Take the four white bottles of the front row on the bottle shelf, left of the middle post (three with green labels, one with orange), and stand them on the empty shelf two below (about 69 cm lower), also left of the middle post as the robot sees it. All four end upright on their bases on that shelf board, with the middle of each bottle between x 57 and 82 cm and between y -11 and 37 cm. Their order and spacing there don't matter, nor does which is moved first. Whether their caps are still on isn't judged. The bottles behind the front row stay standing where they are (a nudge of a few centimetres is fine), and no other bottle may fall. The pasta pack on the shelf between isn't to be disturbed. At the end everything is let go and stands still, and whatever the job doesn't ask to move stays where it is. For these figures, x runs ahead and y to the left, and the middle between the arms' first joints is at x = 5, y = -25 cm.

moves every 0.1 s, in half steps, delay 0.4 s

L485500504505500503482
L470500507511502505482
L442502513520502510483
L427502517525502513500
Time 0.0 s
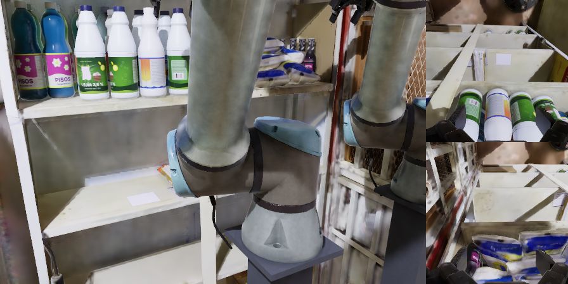C517 R600491538477587544411499455088 L475491473478588542411500454087

L400504521537502516500
L385502525542504519500
L368504526546506523500
L365504528546506523500
L370504526545504522500
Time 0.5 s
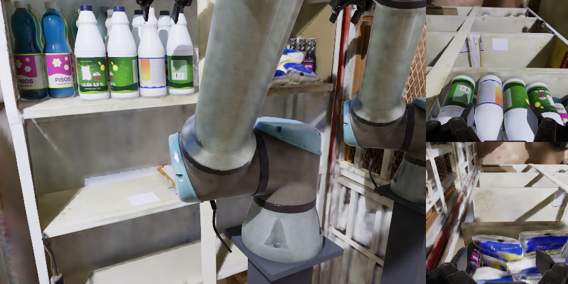C517 R600491538477587544411499455088 L464491476473580554411500455069

L378504524542504519500
L402502520534502517500
L419504515529502514500
L447502511520502510500
L461502507513502505500
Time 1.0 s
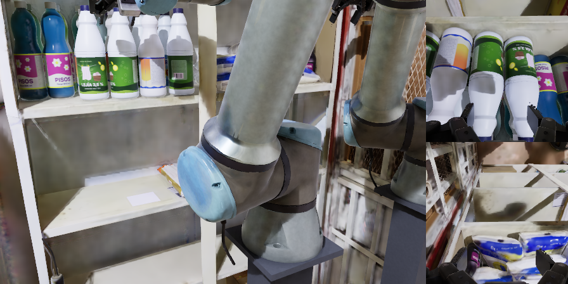C517 R600491538477587544411499455088 L435491482464550579409501458069

L483498503505502503500
L493498501
hold
hold
hold
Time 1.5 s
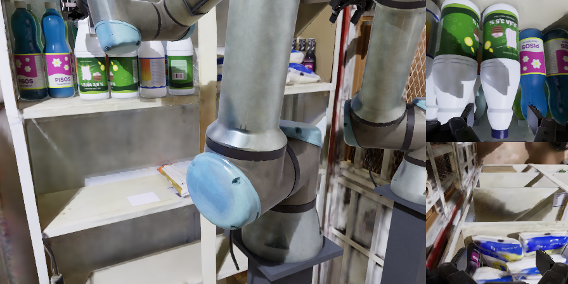C517 R600491538477587544411499455088 L421492485462532587408500460069

L493500514
L487500529
L477502554
L472502564
L469504570
L472504564
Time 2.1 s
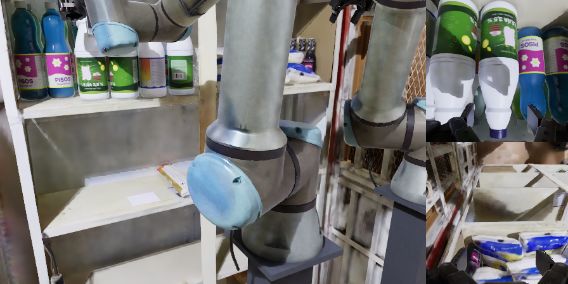C517 R600491538477587544411499455088 L420492486462531587408500460069

L480502548
L486502536
L493500519500500500460
L496502512500500500460
L498500504500500500460
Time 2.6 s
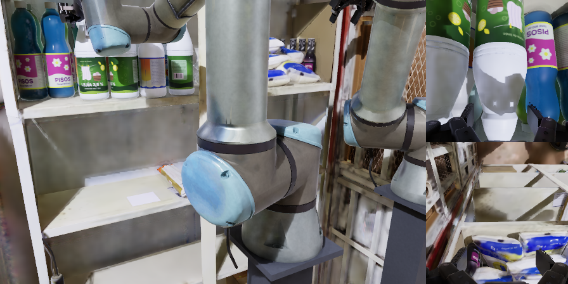C517 R600491538477587544411499455088 L414492500462531587408500460069

L498502504501500498460
L499500502501500498460
L499498502500500500460
L500492500500500500460
L500484500
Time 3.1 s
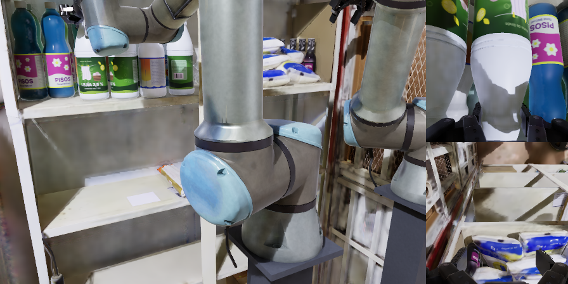C517 R600491538477587544411499455088 L413492503462531587408500460048

L500478500
L500472500
L500478500
L500486500
L500492500
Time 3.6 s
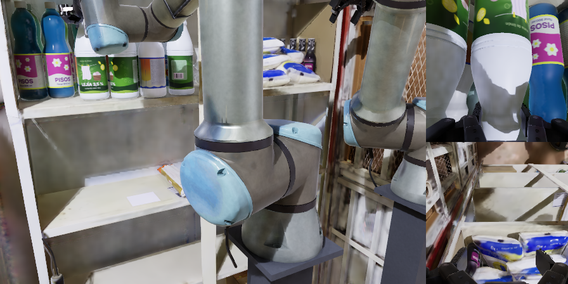C517 R600491538477587544411499455088 L412492503462532587408500460048

L500492500
L500492500
L500492500
L500492500
L500494500
L500496500
hold
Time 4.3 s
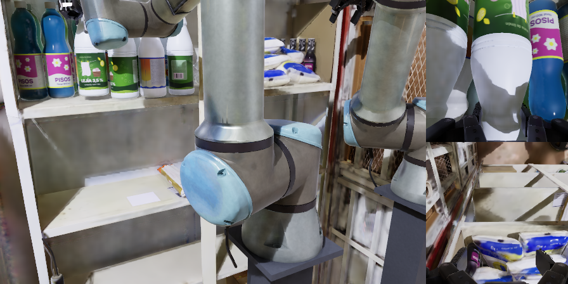C517 R600491538477587544411499455088 L412489504462532587408500460048

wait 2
L506498483
L511496465
L520496434
L524498416
L533496391
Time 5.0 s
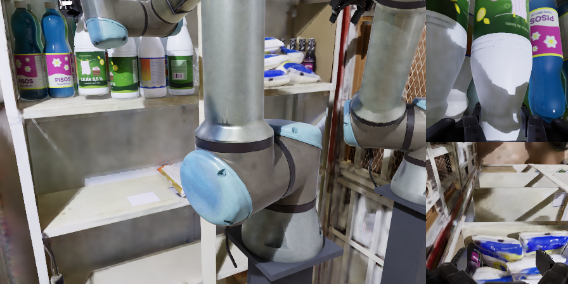C517 R600491538477587544411499455088 L412488503462531587408500460048

L536494379
L533506386
L529522403
L521564432498496499490
L516592445498494499490
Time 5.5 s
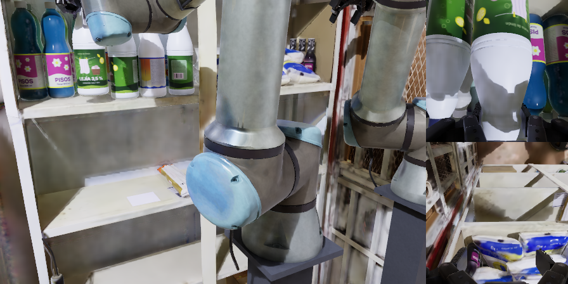C517 R600491538477587544411499455088 L418486486462531587408500460048

L508630471498492499490
L502648483501490498490
L502662496501490498490
L501664498499490497490
L500662500498490499490
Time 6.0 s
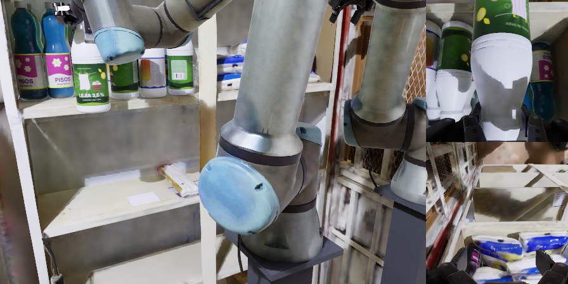C517 R600491538477587544411499455088 L423497468460531586409500458048

L500664500498490499490
L503662499498490499490
L503664499499490497490
L503664499499490497490
L501664498499492497490
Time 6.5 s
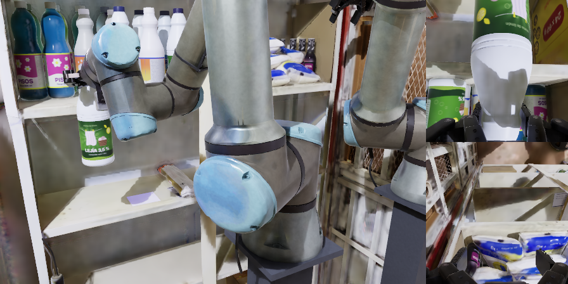C517 R600491538477587544411499455088 L423528467454530583413500451048

L501662498498492499490
L501660498498490499490
L503662499498490499490
L504660497499490497490
L504662497499492497490
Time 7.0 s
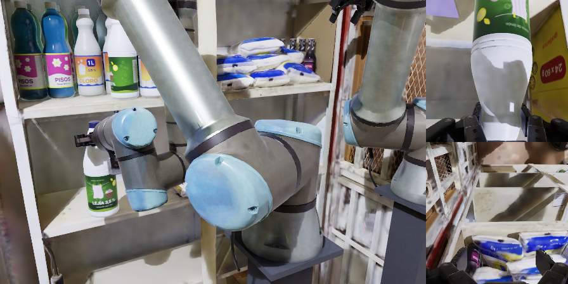C517 R600491538477587544411499455088 L423564467447530579417500445048

L504660497498490499490
L502662496498490499490
L504660497498490499490
L501660498499490497490
L502660501498490499490
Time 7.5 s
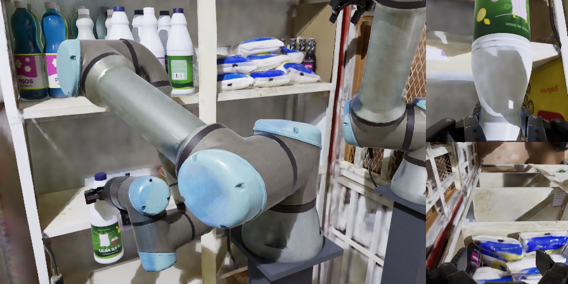C517 R600491538477587544411499455088 L423603467441531575421500438047

L487650513500490500490
L476638526500492500490
L451606549
L436584564
L416548583
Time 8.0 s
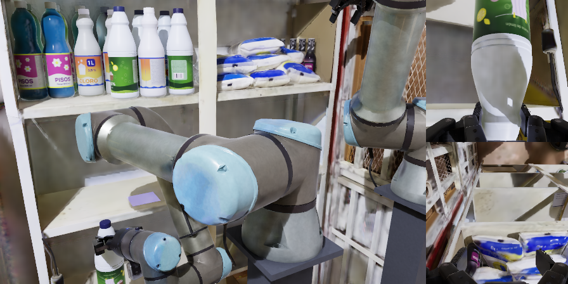C517 R600491538477587544411499455088 L422638467435531570427500432047

L408532590
L416520583
L428520571
L456528543
L474532525
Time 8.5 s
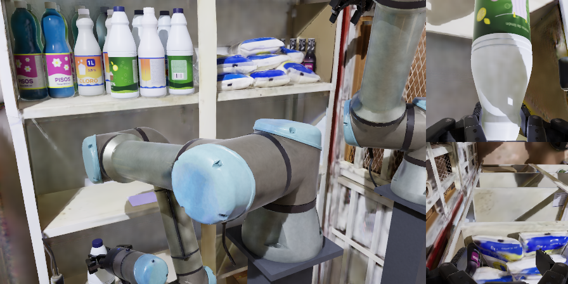C517 R600491538477587544411499455088 L409658481433530568429500430047

L494532504
L499526497
L503516495
L503512495
L503508495
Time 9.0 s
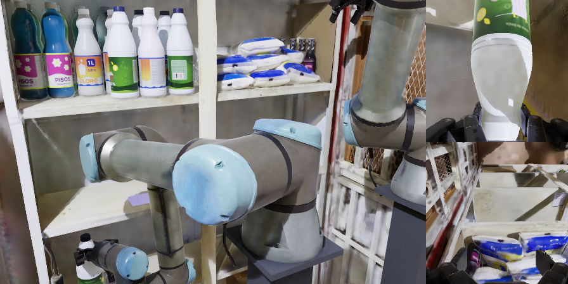C517 R600491538477587544411499455088 L396663494433530568429500430047

L502508496
L502506496
L502506496
L502506496
L502506496
L504506497498498499522
L504506496498498499522
L511504488498500499522
L519502480498500499516
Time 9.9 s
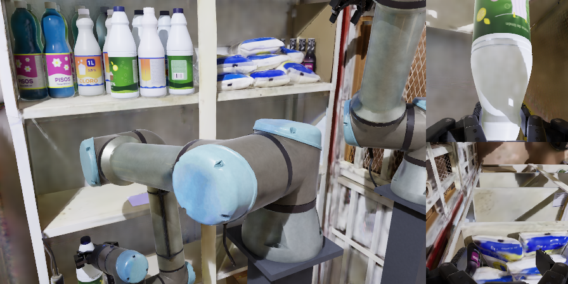C517 R600491538477587544411499455088 L396665494433530568429500430047

L539498462
L553496448
L575488426
L588482414
L590454420
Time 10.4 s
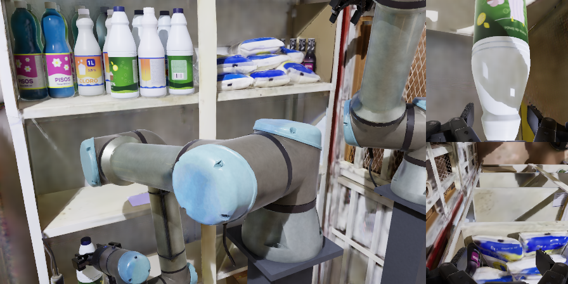C517 R600491538477587544411499455088 L398665492433531568429500430069

L581432433
L563390460501508498500
L549366478501514498500
L531346500500516500500
L526344506500514500500
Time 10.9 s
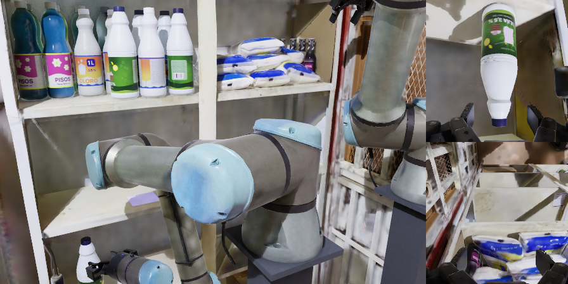C517 R600491538477587544411499455088 L415659475433531567429500429069

L521342513500512500500
L521340511500512500500
L521342513500512500500
L521344511500512500500
L521344511500512500500
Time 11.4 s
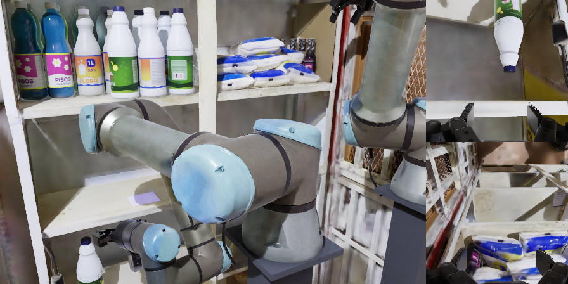C517 R600491538477587544411499455088 L425628472440531573423500436069

L520344510500510500500
L520342510500512500500
L521342511500512500500
L522342509500512500500
L522342509500512500500
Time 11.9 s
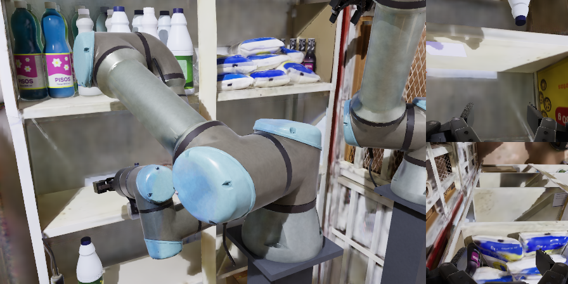C517 R600491538477587544411499455088 L430592475447531579417500444069

L522344509500512500500
L522342509502512501500
L524342510500510500500
L521342511500512500500
L523342512500512500500
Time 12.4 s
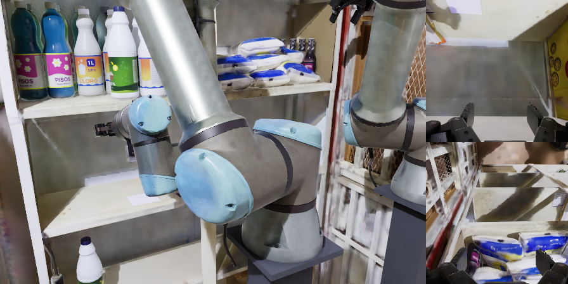C517 R600491538477587544411499455088 L434557477454532583412500452069

L521344513502514501500
L518350518502514501500
L514358525500514500500
L506388537500508500500
L498412544
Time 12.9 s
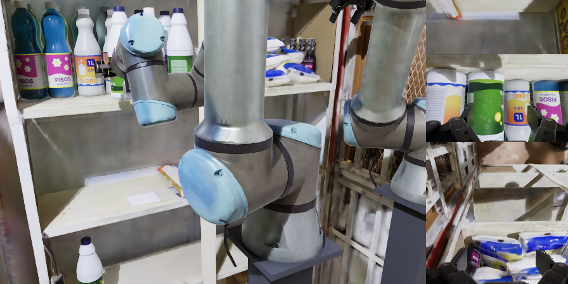C517 R600491538477587544411499455088 L439521480462531587408500460069

L492454543
L491474536
L495496520
L497498510
hold
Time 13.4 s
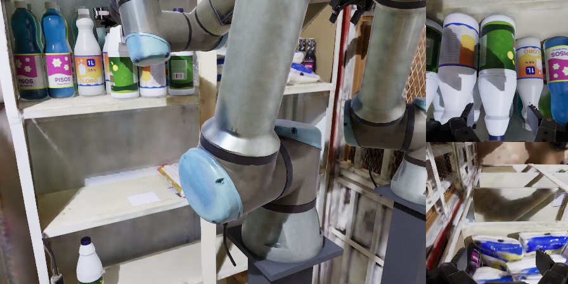C517 R600491538477587544411499455088 L441494487468531590406500467069

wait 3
L497502514
L492502529
L482502554
L476500566
L476502571
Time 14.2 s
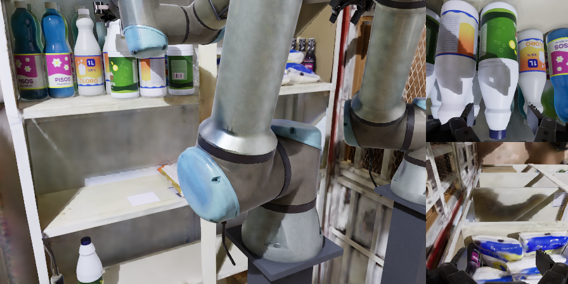C517 R600491538477587544411499455088 L440492490468531590406500467069

L478502565
L484502550
L486500536
L493502519500500500460
L496502512500500500460
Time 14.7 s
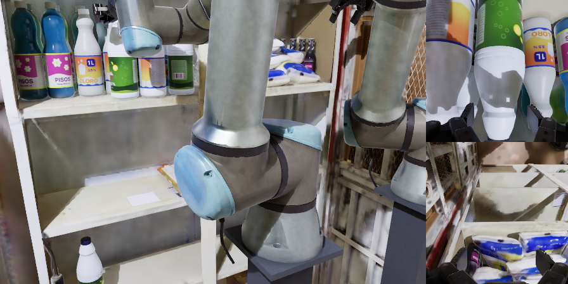C517 R600491538477587544411499455088 L435492503468531590406500467069

L500500504500500500460
L499500502500500500460
L500498500500500500460
L500496500500500500460
L500490500500500500460
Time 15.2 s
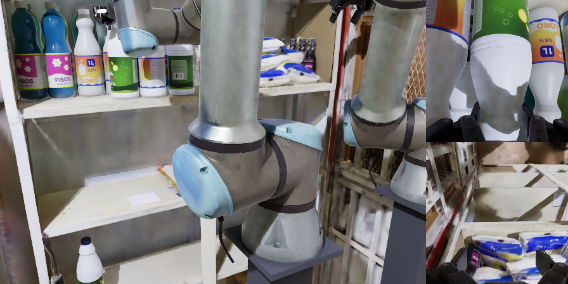C517 R600491538477587544411499455088 L433493509468531590406500467050

L500482500
L500476500
L500472500
L500482500
L501488498
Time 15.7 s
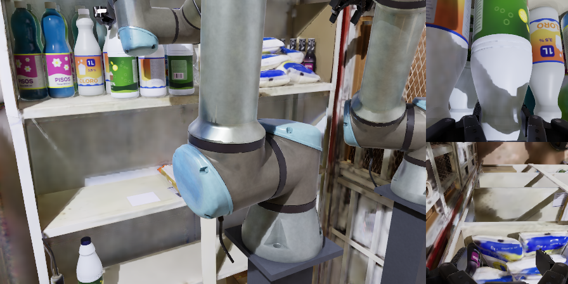C517 R600491538477587544411499455088 L433492509468532589406500467048

L501494498
L501494498
L500494500
L500494500
L500496500
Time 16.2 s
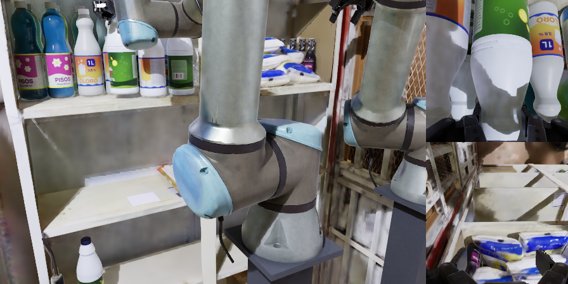C517 R600491538477587544411499455088 L433489509468531590406500467048

L500496500
L506494483
L513494466
L525494432
L531494412
L536494393
L537496391
L532524404
L526550421
L514598449498498499490
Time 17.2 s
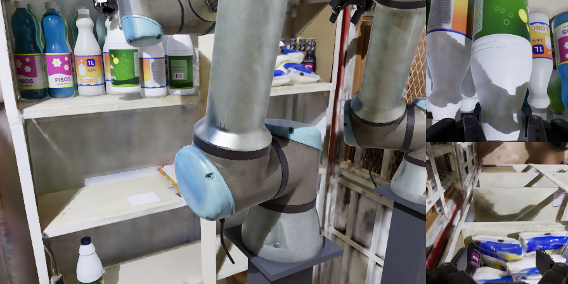C517 R600491538477587544411499455088 L438487497468531590406500467048

L507622463500494500490
L500654482498492499490
L496660491500494500490
L495666497498494499490
L495664497
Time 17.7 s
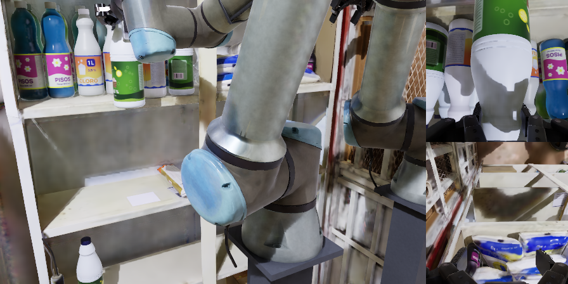C517 R600491538477587544411499455088 L443497478467531589406500466048

L495666497498494499490
L495666497498494499490
L496666496499494497490
L496664496499494497490
L496666496498494499490
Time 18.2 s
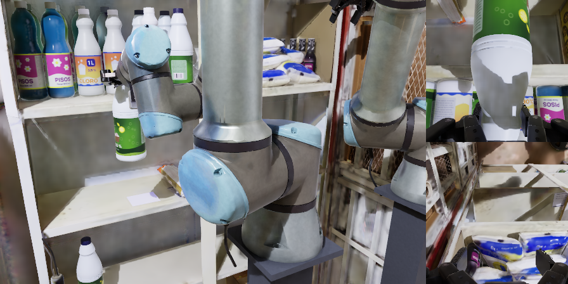C517 R600491538477587544411499455088 L442532477463530588408500461048

L494666495498494499490
L496666496498494499490
L496664496
L496664496500494500490
L496664496500494500490
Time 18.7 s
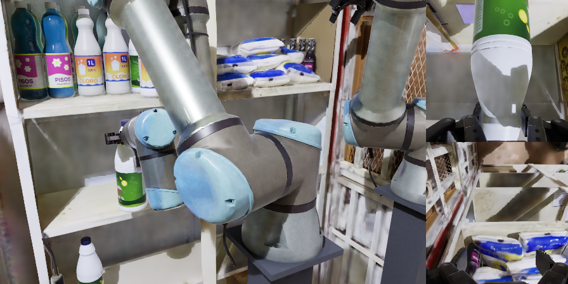C517 R600491538477587544411499455088 L441569476459531586410500457048

L496664496500492500490
L496664496498494499490
L496662496498494499490
L496664494
L489656508500494500490
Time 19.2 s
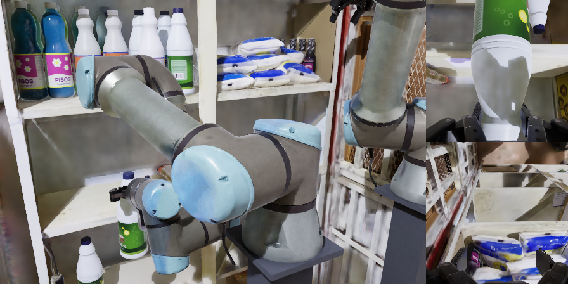C517 R600491538477587544411499455088 L440606475455530584412500453048

L481652520501494498490
L464622549499494497490
L454596569
L439556599
L431538611
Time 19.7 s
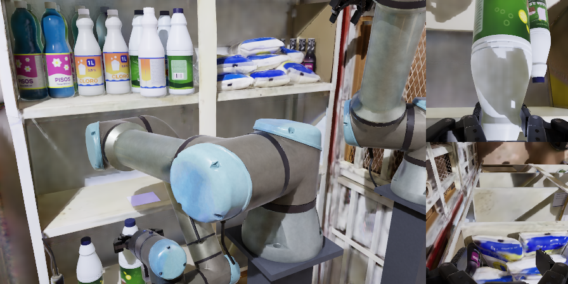C517 R600491538477587544411499455088 L437642476451530582414500449048

L435524606
L445520591
L467526557
L478530534
L495530511
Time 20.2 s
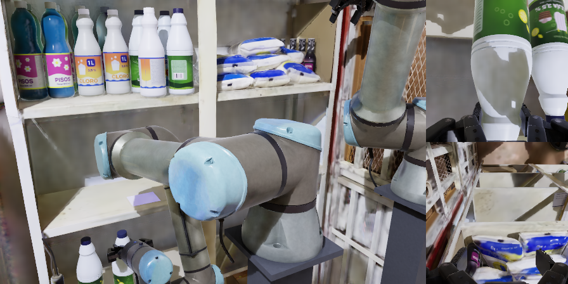C517 R600491538477587544411499455088 L425659495450531581415500447048

L499526502
L504514497
L502508496
L502506496
L502506496
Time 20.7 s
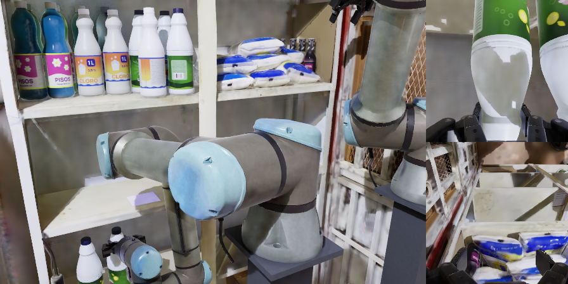C517 R600491538477587544411499455088 L418664506450531581415500447048

L502506496
L503506495
L502504496
hold
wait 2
L500502500
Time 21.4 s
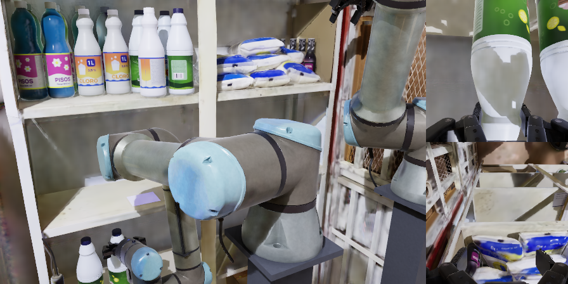C517 R600491538477587544411499455088 L418665506450531581415500447048

L500504500
L500506500
L500508500
L500500500
hold
L501498498
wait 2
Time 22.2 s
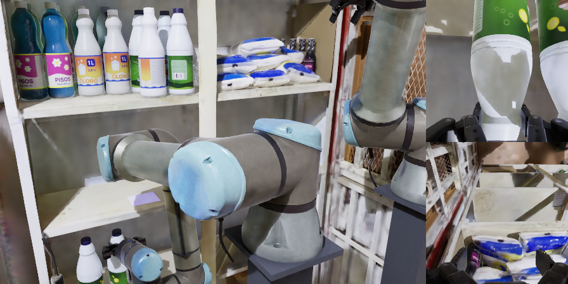C517 R600491538477587544411499455088 L418665506450530581415500447048

hold
hold
L499498502502500501522
L500498500502500501522
L505498489502500501522
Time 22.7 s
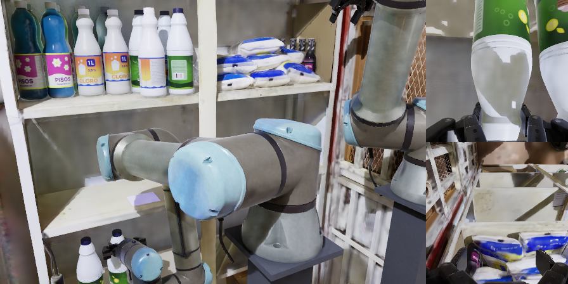C517 R600491538477587544411499455088 L418665505450531581415500447048

L513500478500500500516
L530498454
L540498438
L556492412
L564484400
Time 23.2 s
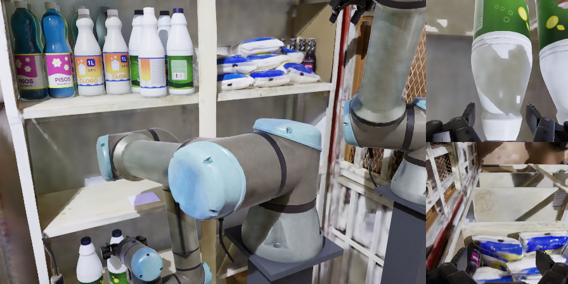C517 R600491538477587544411499455088 L419664505450530581415500447068

L566456404
L561432419
L549394451500506500500
L542368474500510500500
L530350497500512500500
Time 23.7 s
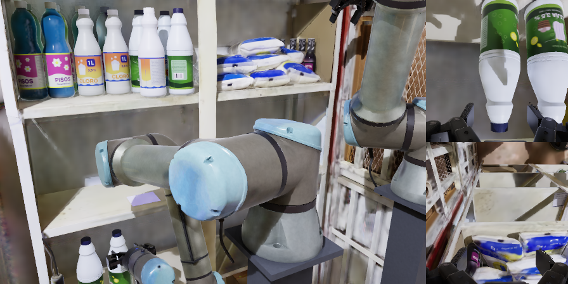C517 R600491538477587544411499455088 L428662491450530581415500447069

L525348504500510500500
L521346511500510500500
L521346511500510500500
L521346511500508500500
L521348513500508500500
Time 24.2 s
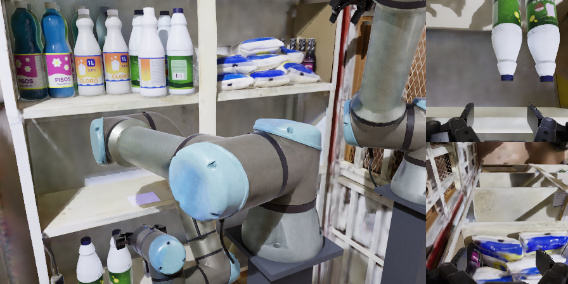C517 R600491538477587544411499455088 L439635480455531584412501452069

L523348512500508500500
L523346512499510502500
L523348512499510502500
L522346513500510500500
L522346513500510500500
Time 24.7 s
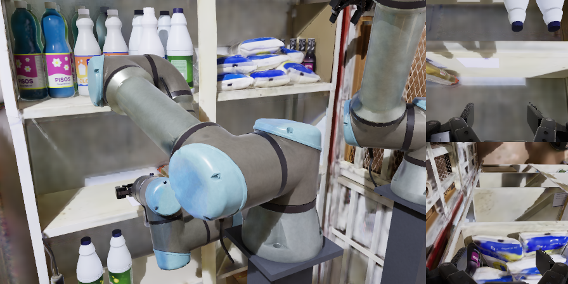C517 R600491538477587544411499455088 L444603482460530586410501457069

L523346512500510500500
L523346512500510500500
L523346512500508500500
L523344512500508500500
L523346512500510500500
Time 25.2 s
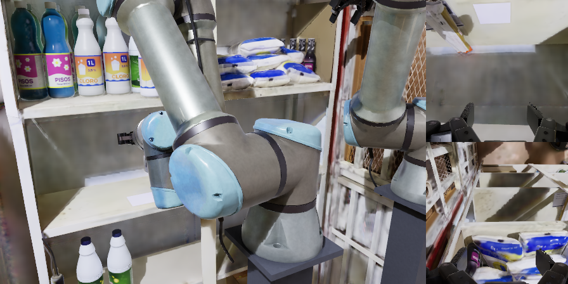C517 R600491538477587544411499455088 L449564485467531589406500465069

L522346513502510501500
L522346513502510501500
L519352516500510500500
L517358520500512500500
L512386526500508500500
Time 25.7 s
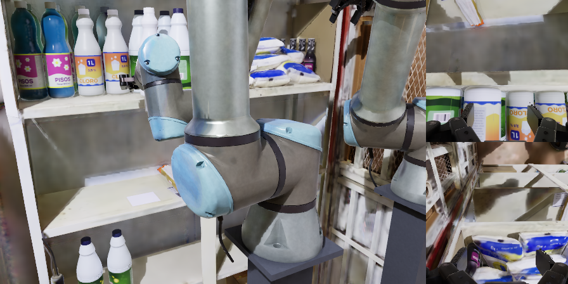C517 R600491538477587544411499455088 L454529487473531591404501472069

L508408529
L502446532
L498466530
L497490519
L498496508
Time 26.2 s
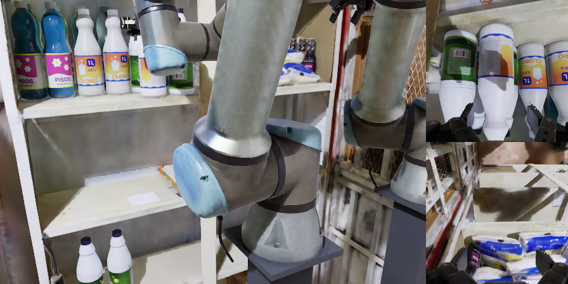C517 R600491538477587544411499455088 L458498491480530593402500479069

hold
hold
L496502516
L493502532
L487500556
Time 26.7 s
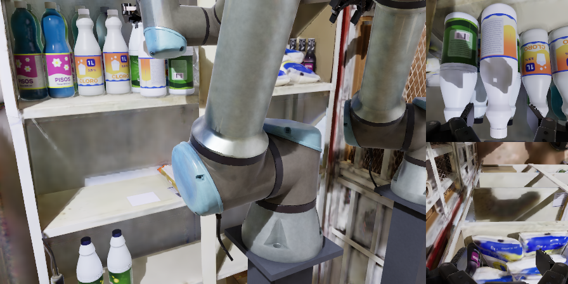C517 R600491538477587544411499455088 L458492495480530593402500479069

L485500569
L485500573
L485502569
L489500553
L492502538
L496500521500500500460
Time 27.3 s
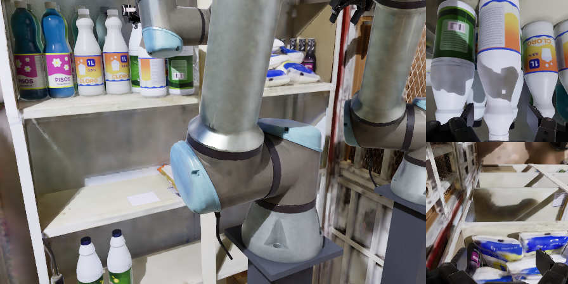C517 R600491538477587544411499455088 L455493505480531593402500479069

L498500513500500500460
L499500506500500500460
L498502504500500500460
L499500502500500500460
L499498502500500500460
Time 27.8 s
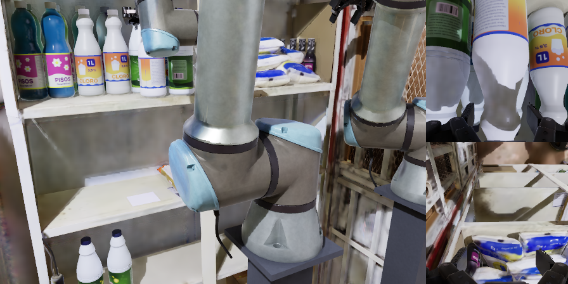C517 R600491538477587544411499455088 L453493514480531593402500479060

L499492502500500500460
L499484502
L500478500
L500472500
L500480500
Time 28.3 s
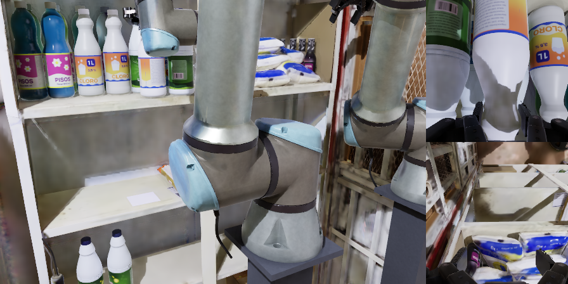C517 R600491538477587544411499455088 L453492515480530593402500479048

L500486500
L500494500
L500494500
L500494500
L500494500
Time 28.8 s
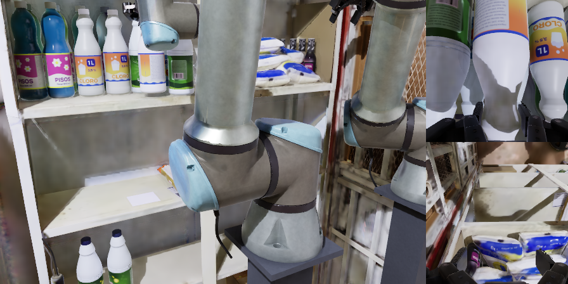C517 R600491538477587544411499455088 L453490515480531593402501479048

L500494500
L500494500
hold
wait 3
L505498482
L508496466
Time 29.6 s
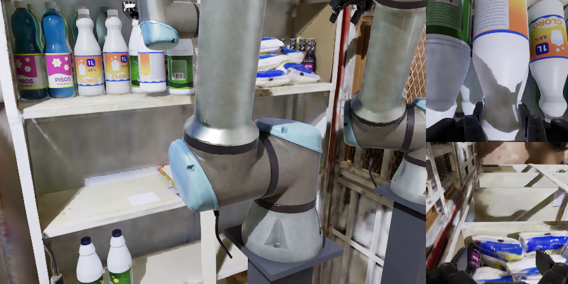C517 R600491538477587544411499455088 L453489515480530593402500479048

L516496432
L519494413
L523498397
L523504397
L517540412
L511568429
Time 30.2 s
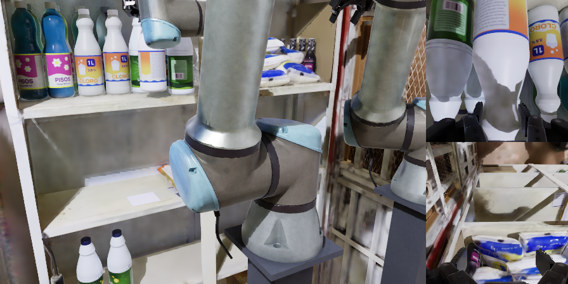C517 R600491538477587544411499455088 L455487507480530593402500479048

L504614457498498499490
L500636473498496499490
L496660489
L496662496498496499490
L495666497
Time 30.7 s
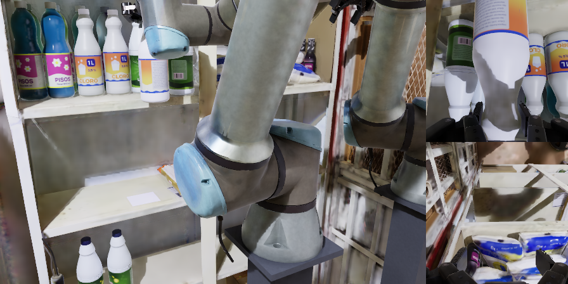C517 R600491538477587544411499455088 L459494487479530593402500478048

L494664495498496499490
L494664495498496499490
L496664496
L496664496498496499490
L496664496
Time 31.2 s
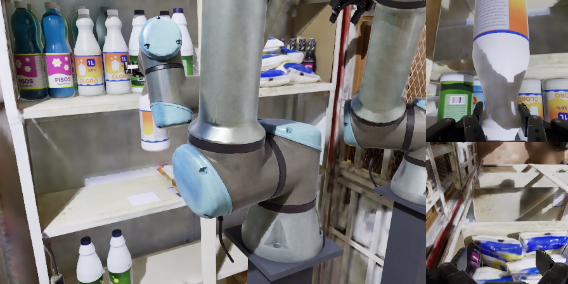C517 R600491538477587544411499455088 L458528485477530593403500476048

L494664495498496499490
L495664497498496499490
L496664496
L496662496500496500490
L496662494
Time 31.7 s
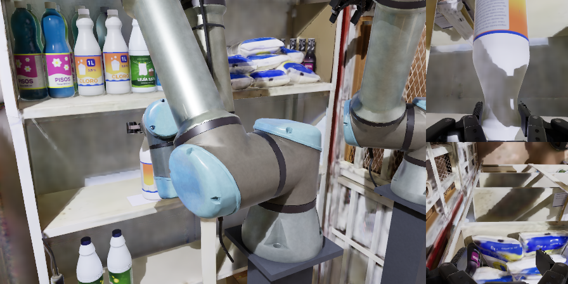C517 R600491538477587544411499455088 L456565484474530592404500473048

L495662493498496499490
L496662494499496497490
L496662494
L497662496498496499490
L495662497
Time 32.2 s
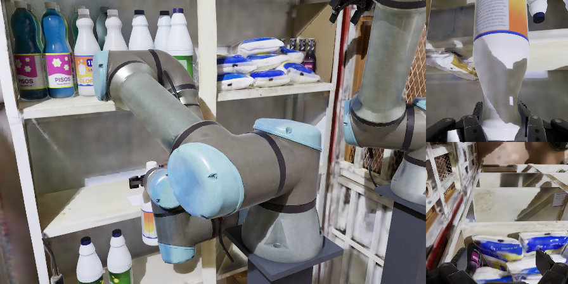C517 R600491538477587544411499455088 L455601484472530591404499470048

L489652512498496499490
L485644526
L477614560
L468590580
L461552613
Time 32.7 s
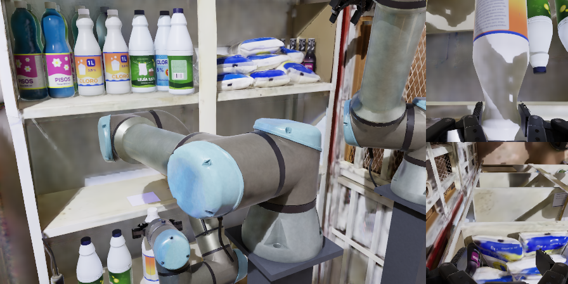C517 R600491538477587544411499455088 L453637483469530590405500468048

L456536623
L461522617
L466520599
L479528559
L486530536
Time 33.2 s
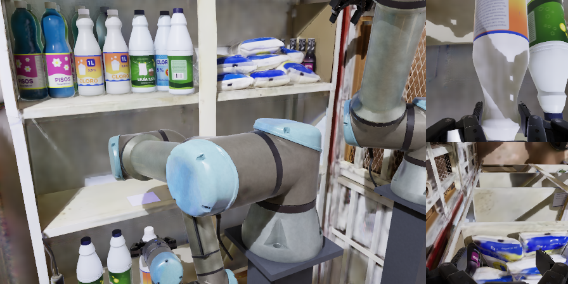C517 R600491538477587544411499455088 L446658500468530590406500467048

L497530510
L501524503
L504514497
L502510496
L502506496
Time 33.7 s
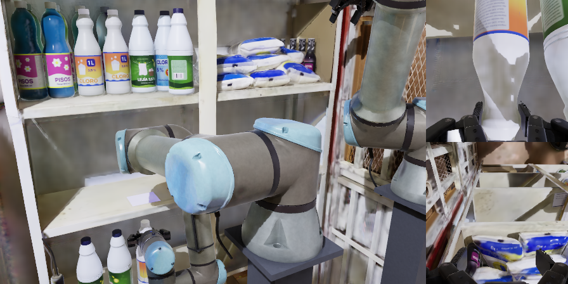C517 R600491538477587544411499455088 L440663518468530590406500467048

L502506496
L502506496
L502506496
L502504496
L502504496
L501504498
L500504500
L500504500
L501504498498498499515
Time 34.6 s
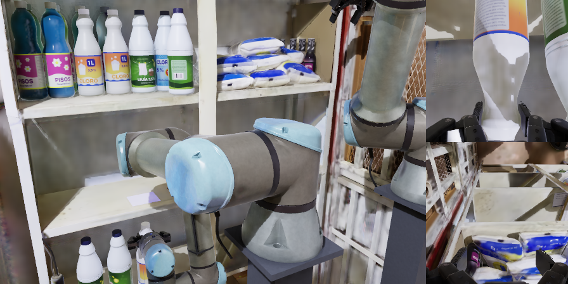C517 R600491538477587544411499455088 L440665518468530590406500467048

L502504496498498499515
L507502486498498499515
L510500476500500500511
L519496449
L524496429
L537486400
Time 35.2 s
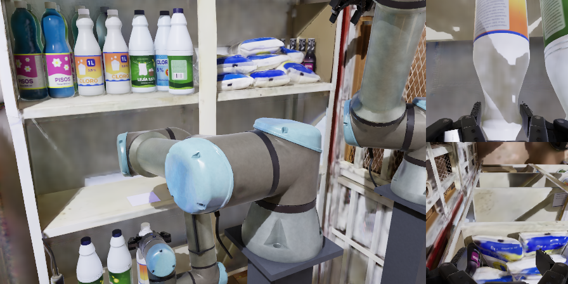C517 R600491538477587544411499455088 L440665517468531590406500466057

L542478385
L544448390
L537424409
L530382446500510500500
L522358469500520500500
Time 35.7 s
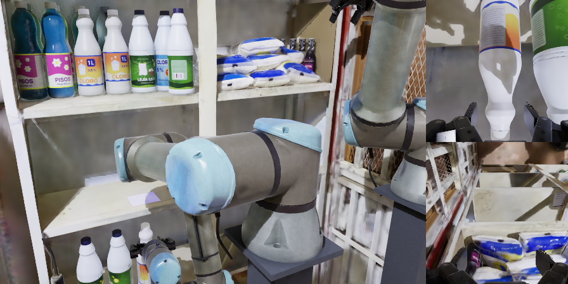C517 R600491538477587544411499455088 L445664506468530590406500466062

L517340493502522501500
L515340501500518500500
L513338509500516500500
L512338508500518500500
L512338508502518501500
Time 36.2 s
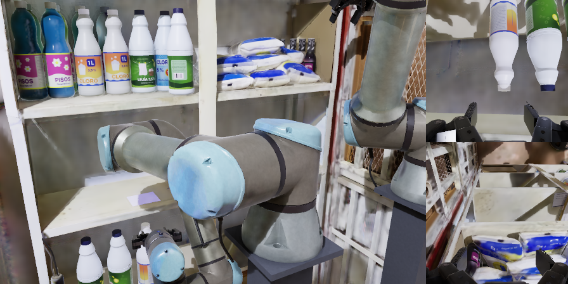C517 R600491538477587544411499455088 L454641487475531592404501473062

L513338506499516502500
L513338506499516502500
L513338506500516500500
L513338506502516501500
L515336505502516501500
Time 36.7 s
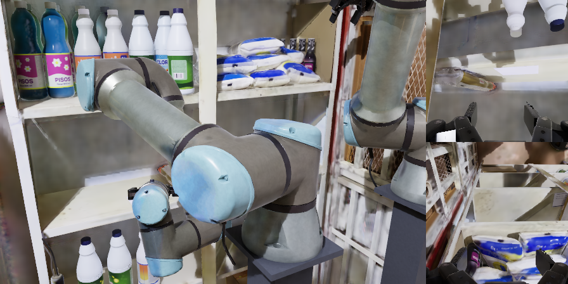C517 R600491538477587544411499455088 L457604488488530594401501487062

L513338505500516500500
L513336505500516500500
L513338505500516500500
L513338505501516503500
L513336506502518501500
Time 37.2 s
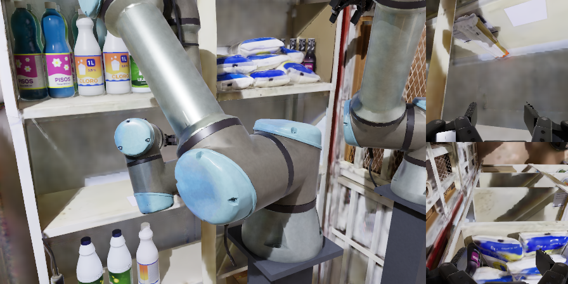C517 R600491538477587544411499455088 L460572490498531595400500498062

L513336506502518501500
L513336509500520500500
L515338510499522502500
L520348528501518503500
L521362542502512501500
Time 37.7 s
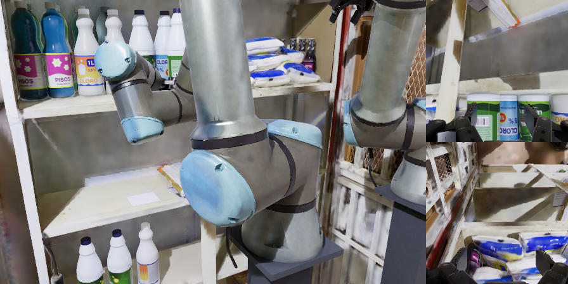C517 R600491538477587544411499455088 L463531491512531594401501513062

L525404562
L522436567
L520474559
L512488544
L504498522
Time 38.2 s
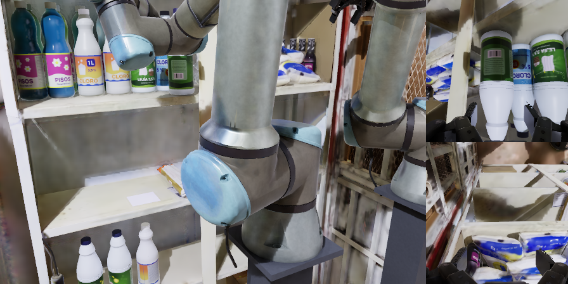C517 R600491538477587544411499455088 L466500496524531592403500525062

L502498510
hold
hold
hold
L504500515
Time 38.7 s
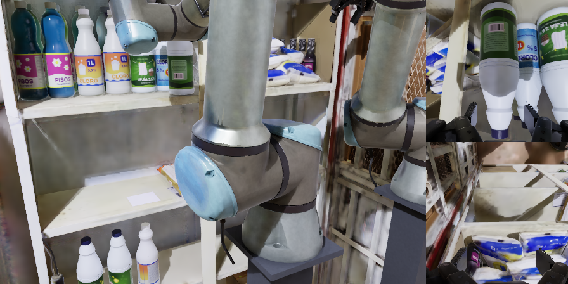C517 R600491538477587544411499455088 L470492507525530592403500526062

L507500530
L514500556
L517502569
L519502574
L517502569
L512500551
L508500538
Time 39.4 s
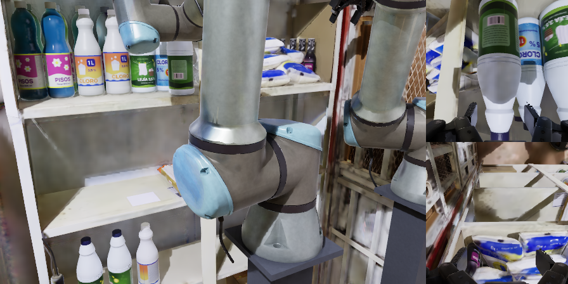C517 R600491538477587544411499455088 L472492514525530592403500526062

L504500518500500500460
L503500513500500500460
L502500505500500500460
L501500503500500500460
L500500500500500500460
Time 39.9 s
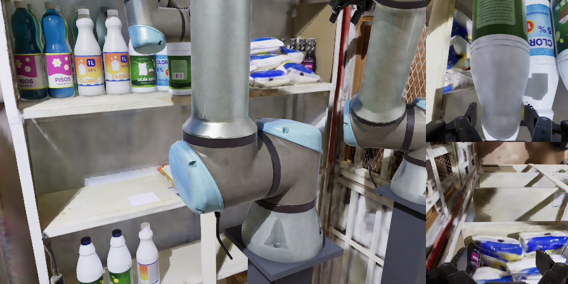C517 R600491538477587544411499455088 L475492526525531592403500526062

L500498500500500500460
L500490500
L500484500
L500476500
L500474500
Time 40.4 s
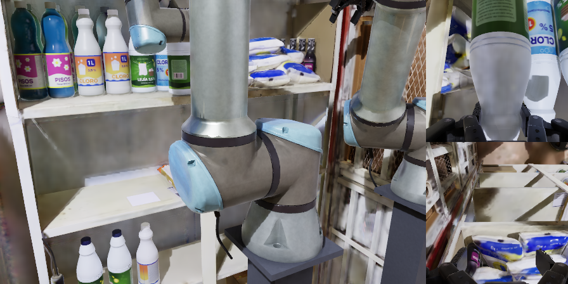C517 R600491538477587544411499455088 L475492527525530592403500526048

L500480500
L501488498
L501492498
L501492498
L500494500
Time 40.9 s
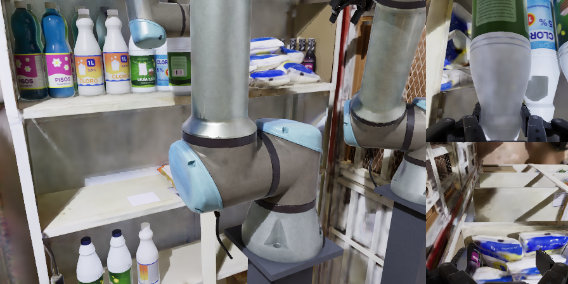C517 R600491538477587544411499455088 L475490527525531592403501526048

L500494500
L500494500
hold
hold
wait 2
L497498483500496500490
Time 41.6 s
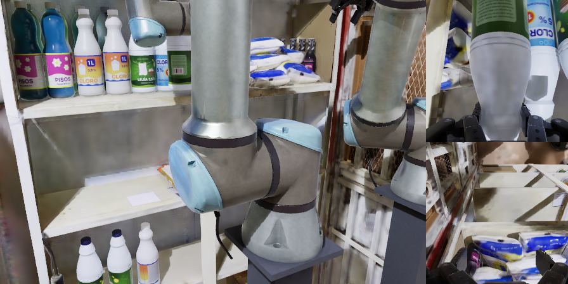C517 R600491538477587544411499455088 L475488527525531592403500526048

L495498466500494500490
L489496434500488500490
L484496416500484500490
L480494389498480499490
L478494379498478499490
L480506385498478499490
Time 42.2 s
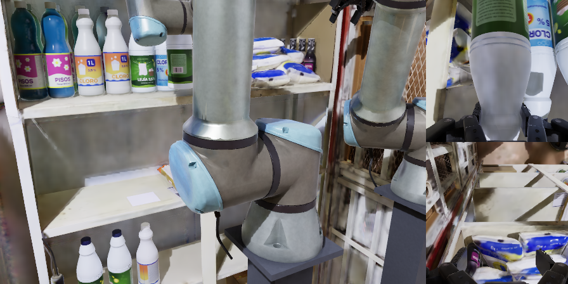C517 R600491538477587544411499455088 L474487523522530593403500524048

L482518402500480500490
L487558428498484499490
L489586443500486500490
L494628468498490499490
L495644484500492500490
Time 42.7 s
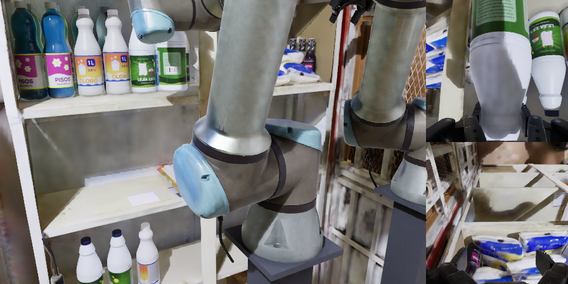C517 R600491538477587544411499455088 L470486499508530595400500508048

L499660497
L500660500498496499490
L500660500498496499490
L500660500498494499490
L503660499499494497490
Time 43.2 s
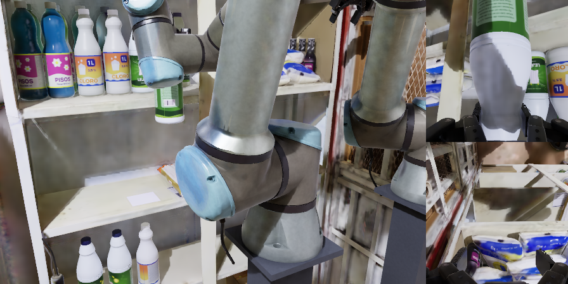C517 R600491538477587544411499455088 L469509490500530595400500500048

L503662499499494497490
L503660499
L501660498498496499490
L502658501498496499490
L502660501498494499490
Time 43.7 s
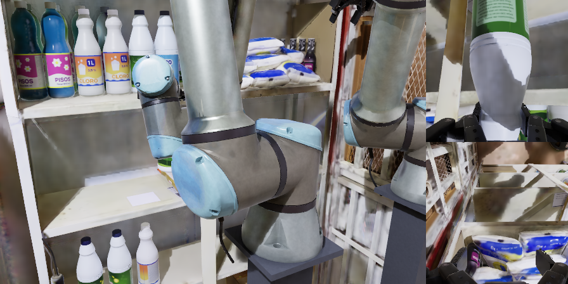C517 R600491538477587544411499455088 L469541490496530595400499496048

L503660499
L502660496498494499490
L501658498
L503658499498494499490
L501658498
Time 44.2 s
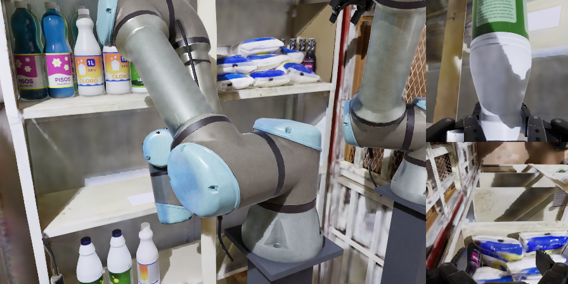C517 R600491538477587544411499455088 L469576490493530595400500493048

L504658497498494499490
L501656498
L503658499498494499490
L498648517
L498642535498494499490
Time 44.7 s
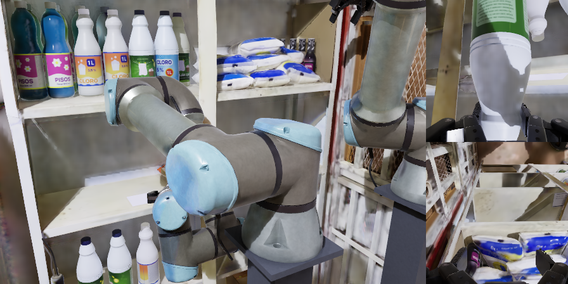C517 R600491538477587544411499455088 L469616490490530595401500489048

L491608567
L488588586
L483550614
L482534625
L484520615
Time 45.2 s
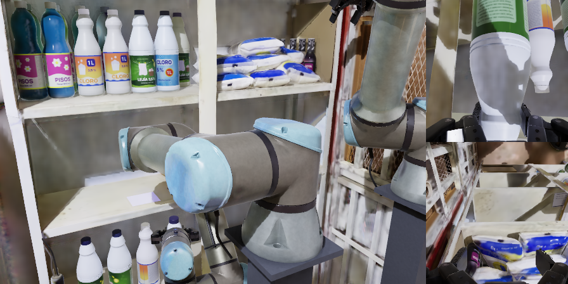C517 R600491538477587544411499455088 L469648495486530594401500485048

L485520597
L490528560
L493530537
L499528511
L502524501
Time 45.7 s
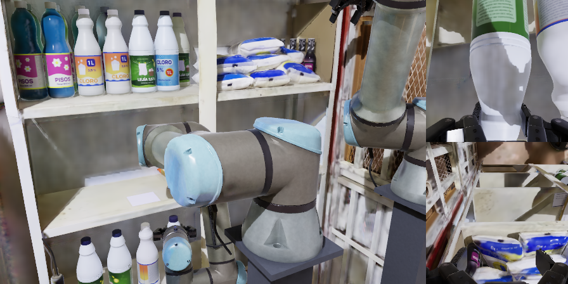C517 R600491538477587544411499455088 L465659520486530594401500485048

L502514496
L500510496
L500506496
L500506496
L500506496
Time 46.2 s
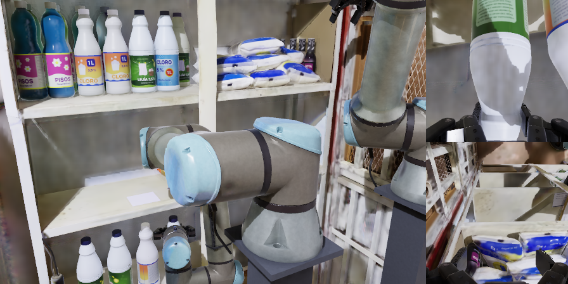C517 R600491538477587544411499455088 L464664527486530594401500485048

L500506496
L499504497
hold
hold
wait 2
L500502500
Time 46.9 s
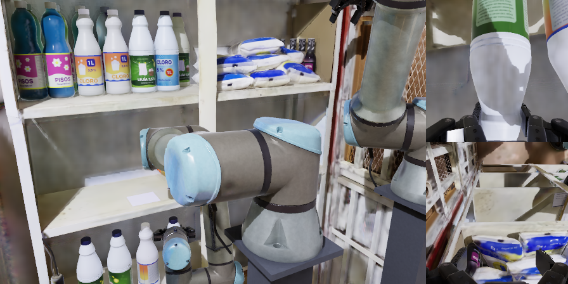C517 R600491538477587544411499455088 L464664526485530594401500485048

L500504500
L500506500
L500508500
L500500500
hold
L500498500
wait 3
L500498500502500501515
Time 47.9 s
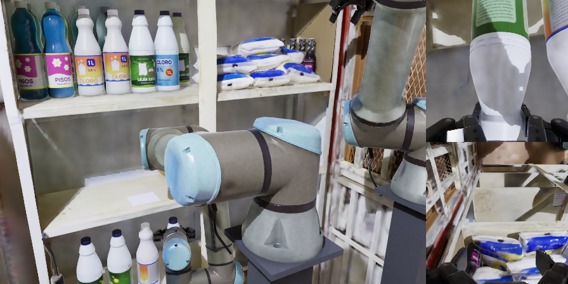C517 R600491538477587544411499455088 L464665526485530594401500485048

L500498500502500501515
L502496487502500501515
L504500475500500500510
L508496448
L513496430
L517492403
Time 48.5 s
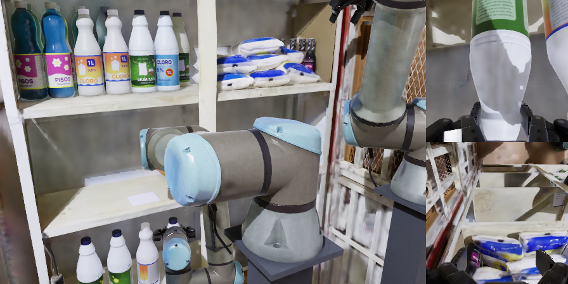C517 R600491538477587544411499455088 L464664526485530594401500485057

L519492391
L518492393
L515492407
L511496434
L508498453
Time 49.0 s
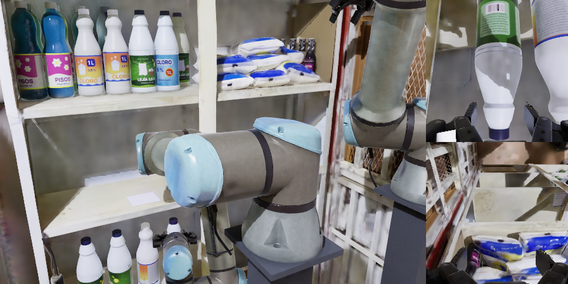C517 R600491538477587544411499455088 L466662512485529594401500484062

L506502479
L503502490
L503504499
L501502498
L503502499
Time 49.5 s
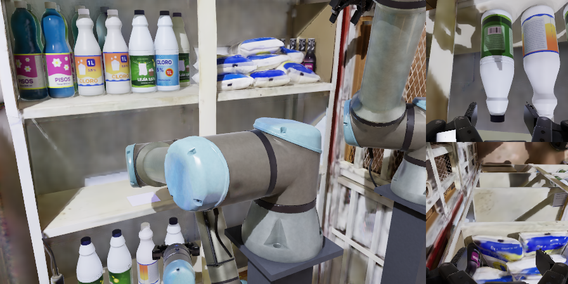C517 R600491538477587544411499455088 L468660496485530594401500484062

L503502499
L503502499
hold
hold
hold
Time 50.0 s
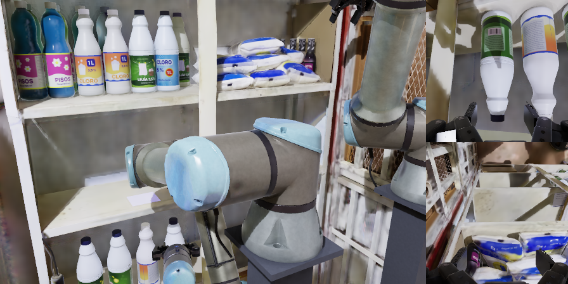C517 R600491538477587544411499455088 L468660496485530594401500484062

hold
hold
hold
hold
hold
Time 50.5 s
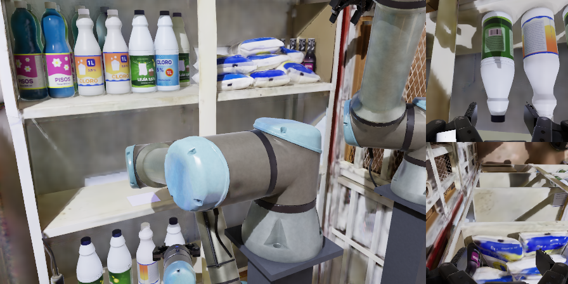C517 R600491538477587544411499455088 L469660496485530594401500485062

hold
hold
hold
hold
hold
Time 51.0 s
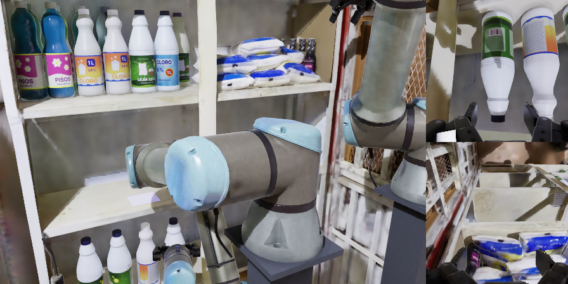C517 R600491538477587544411499455088 L469660495485530594401500485062

done
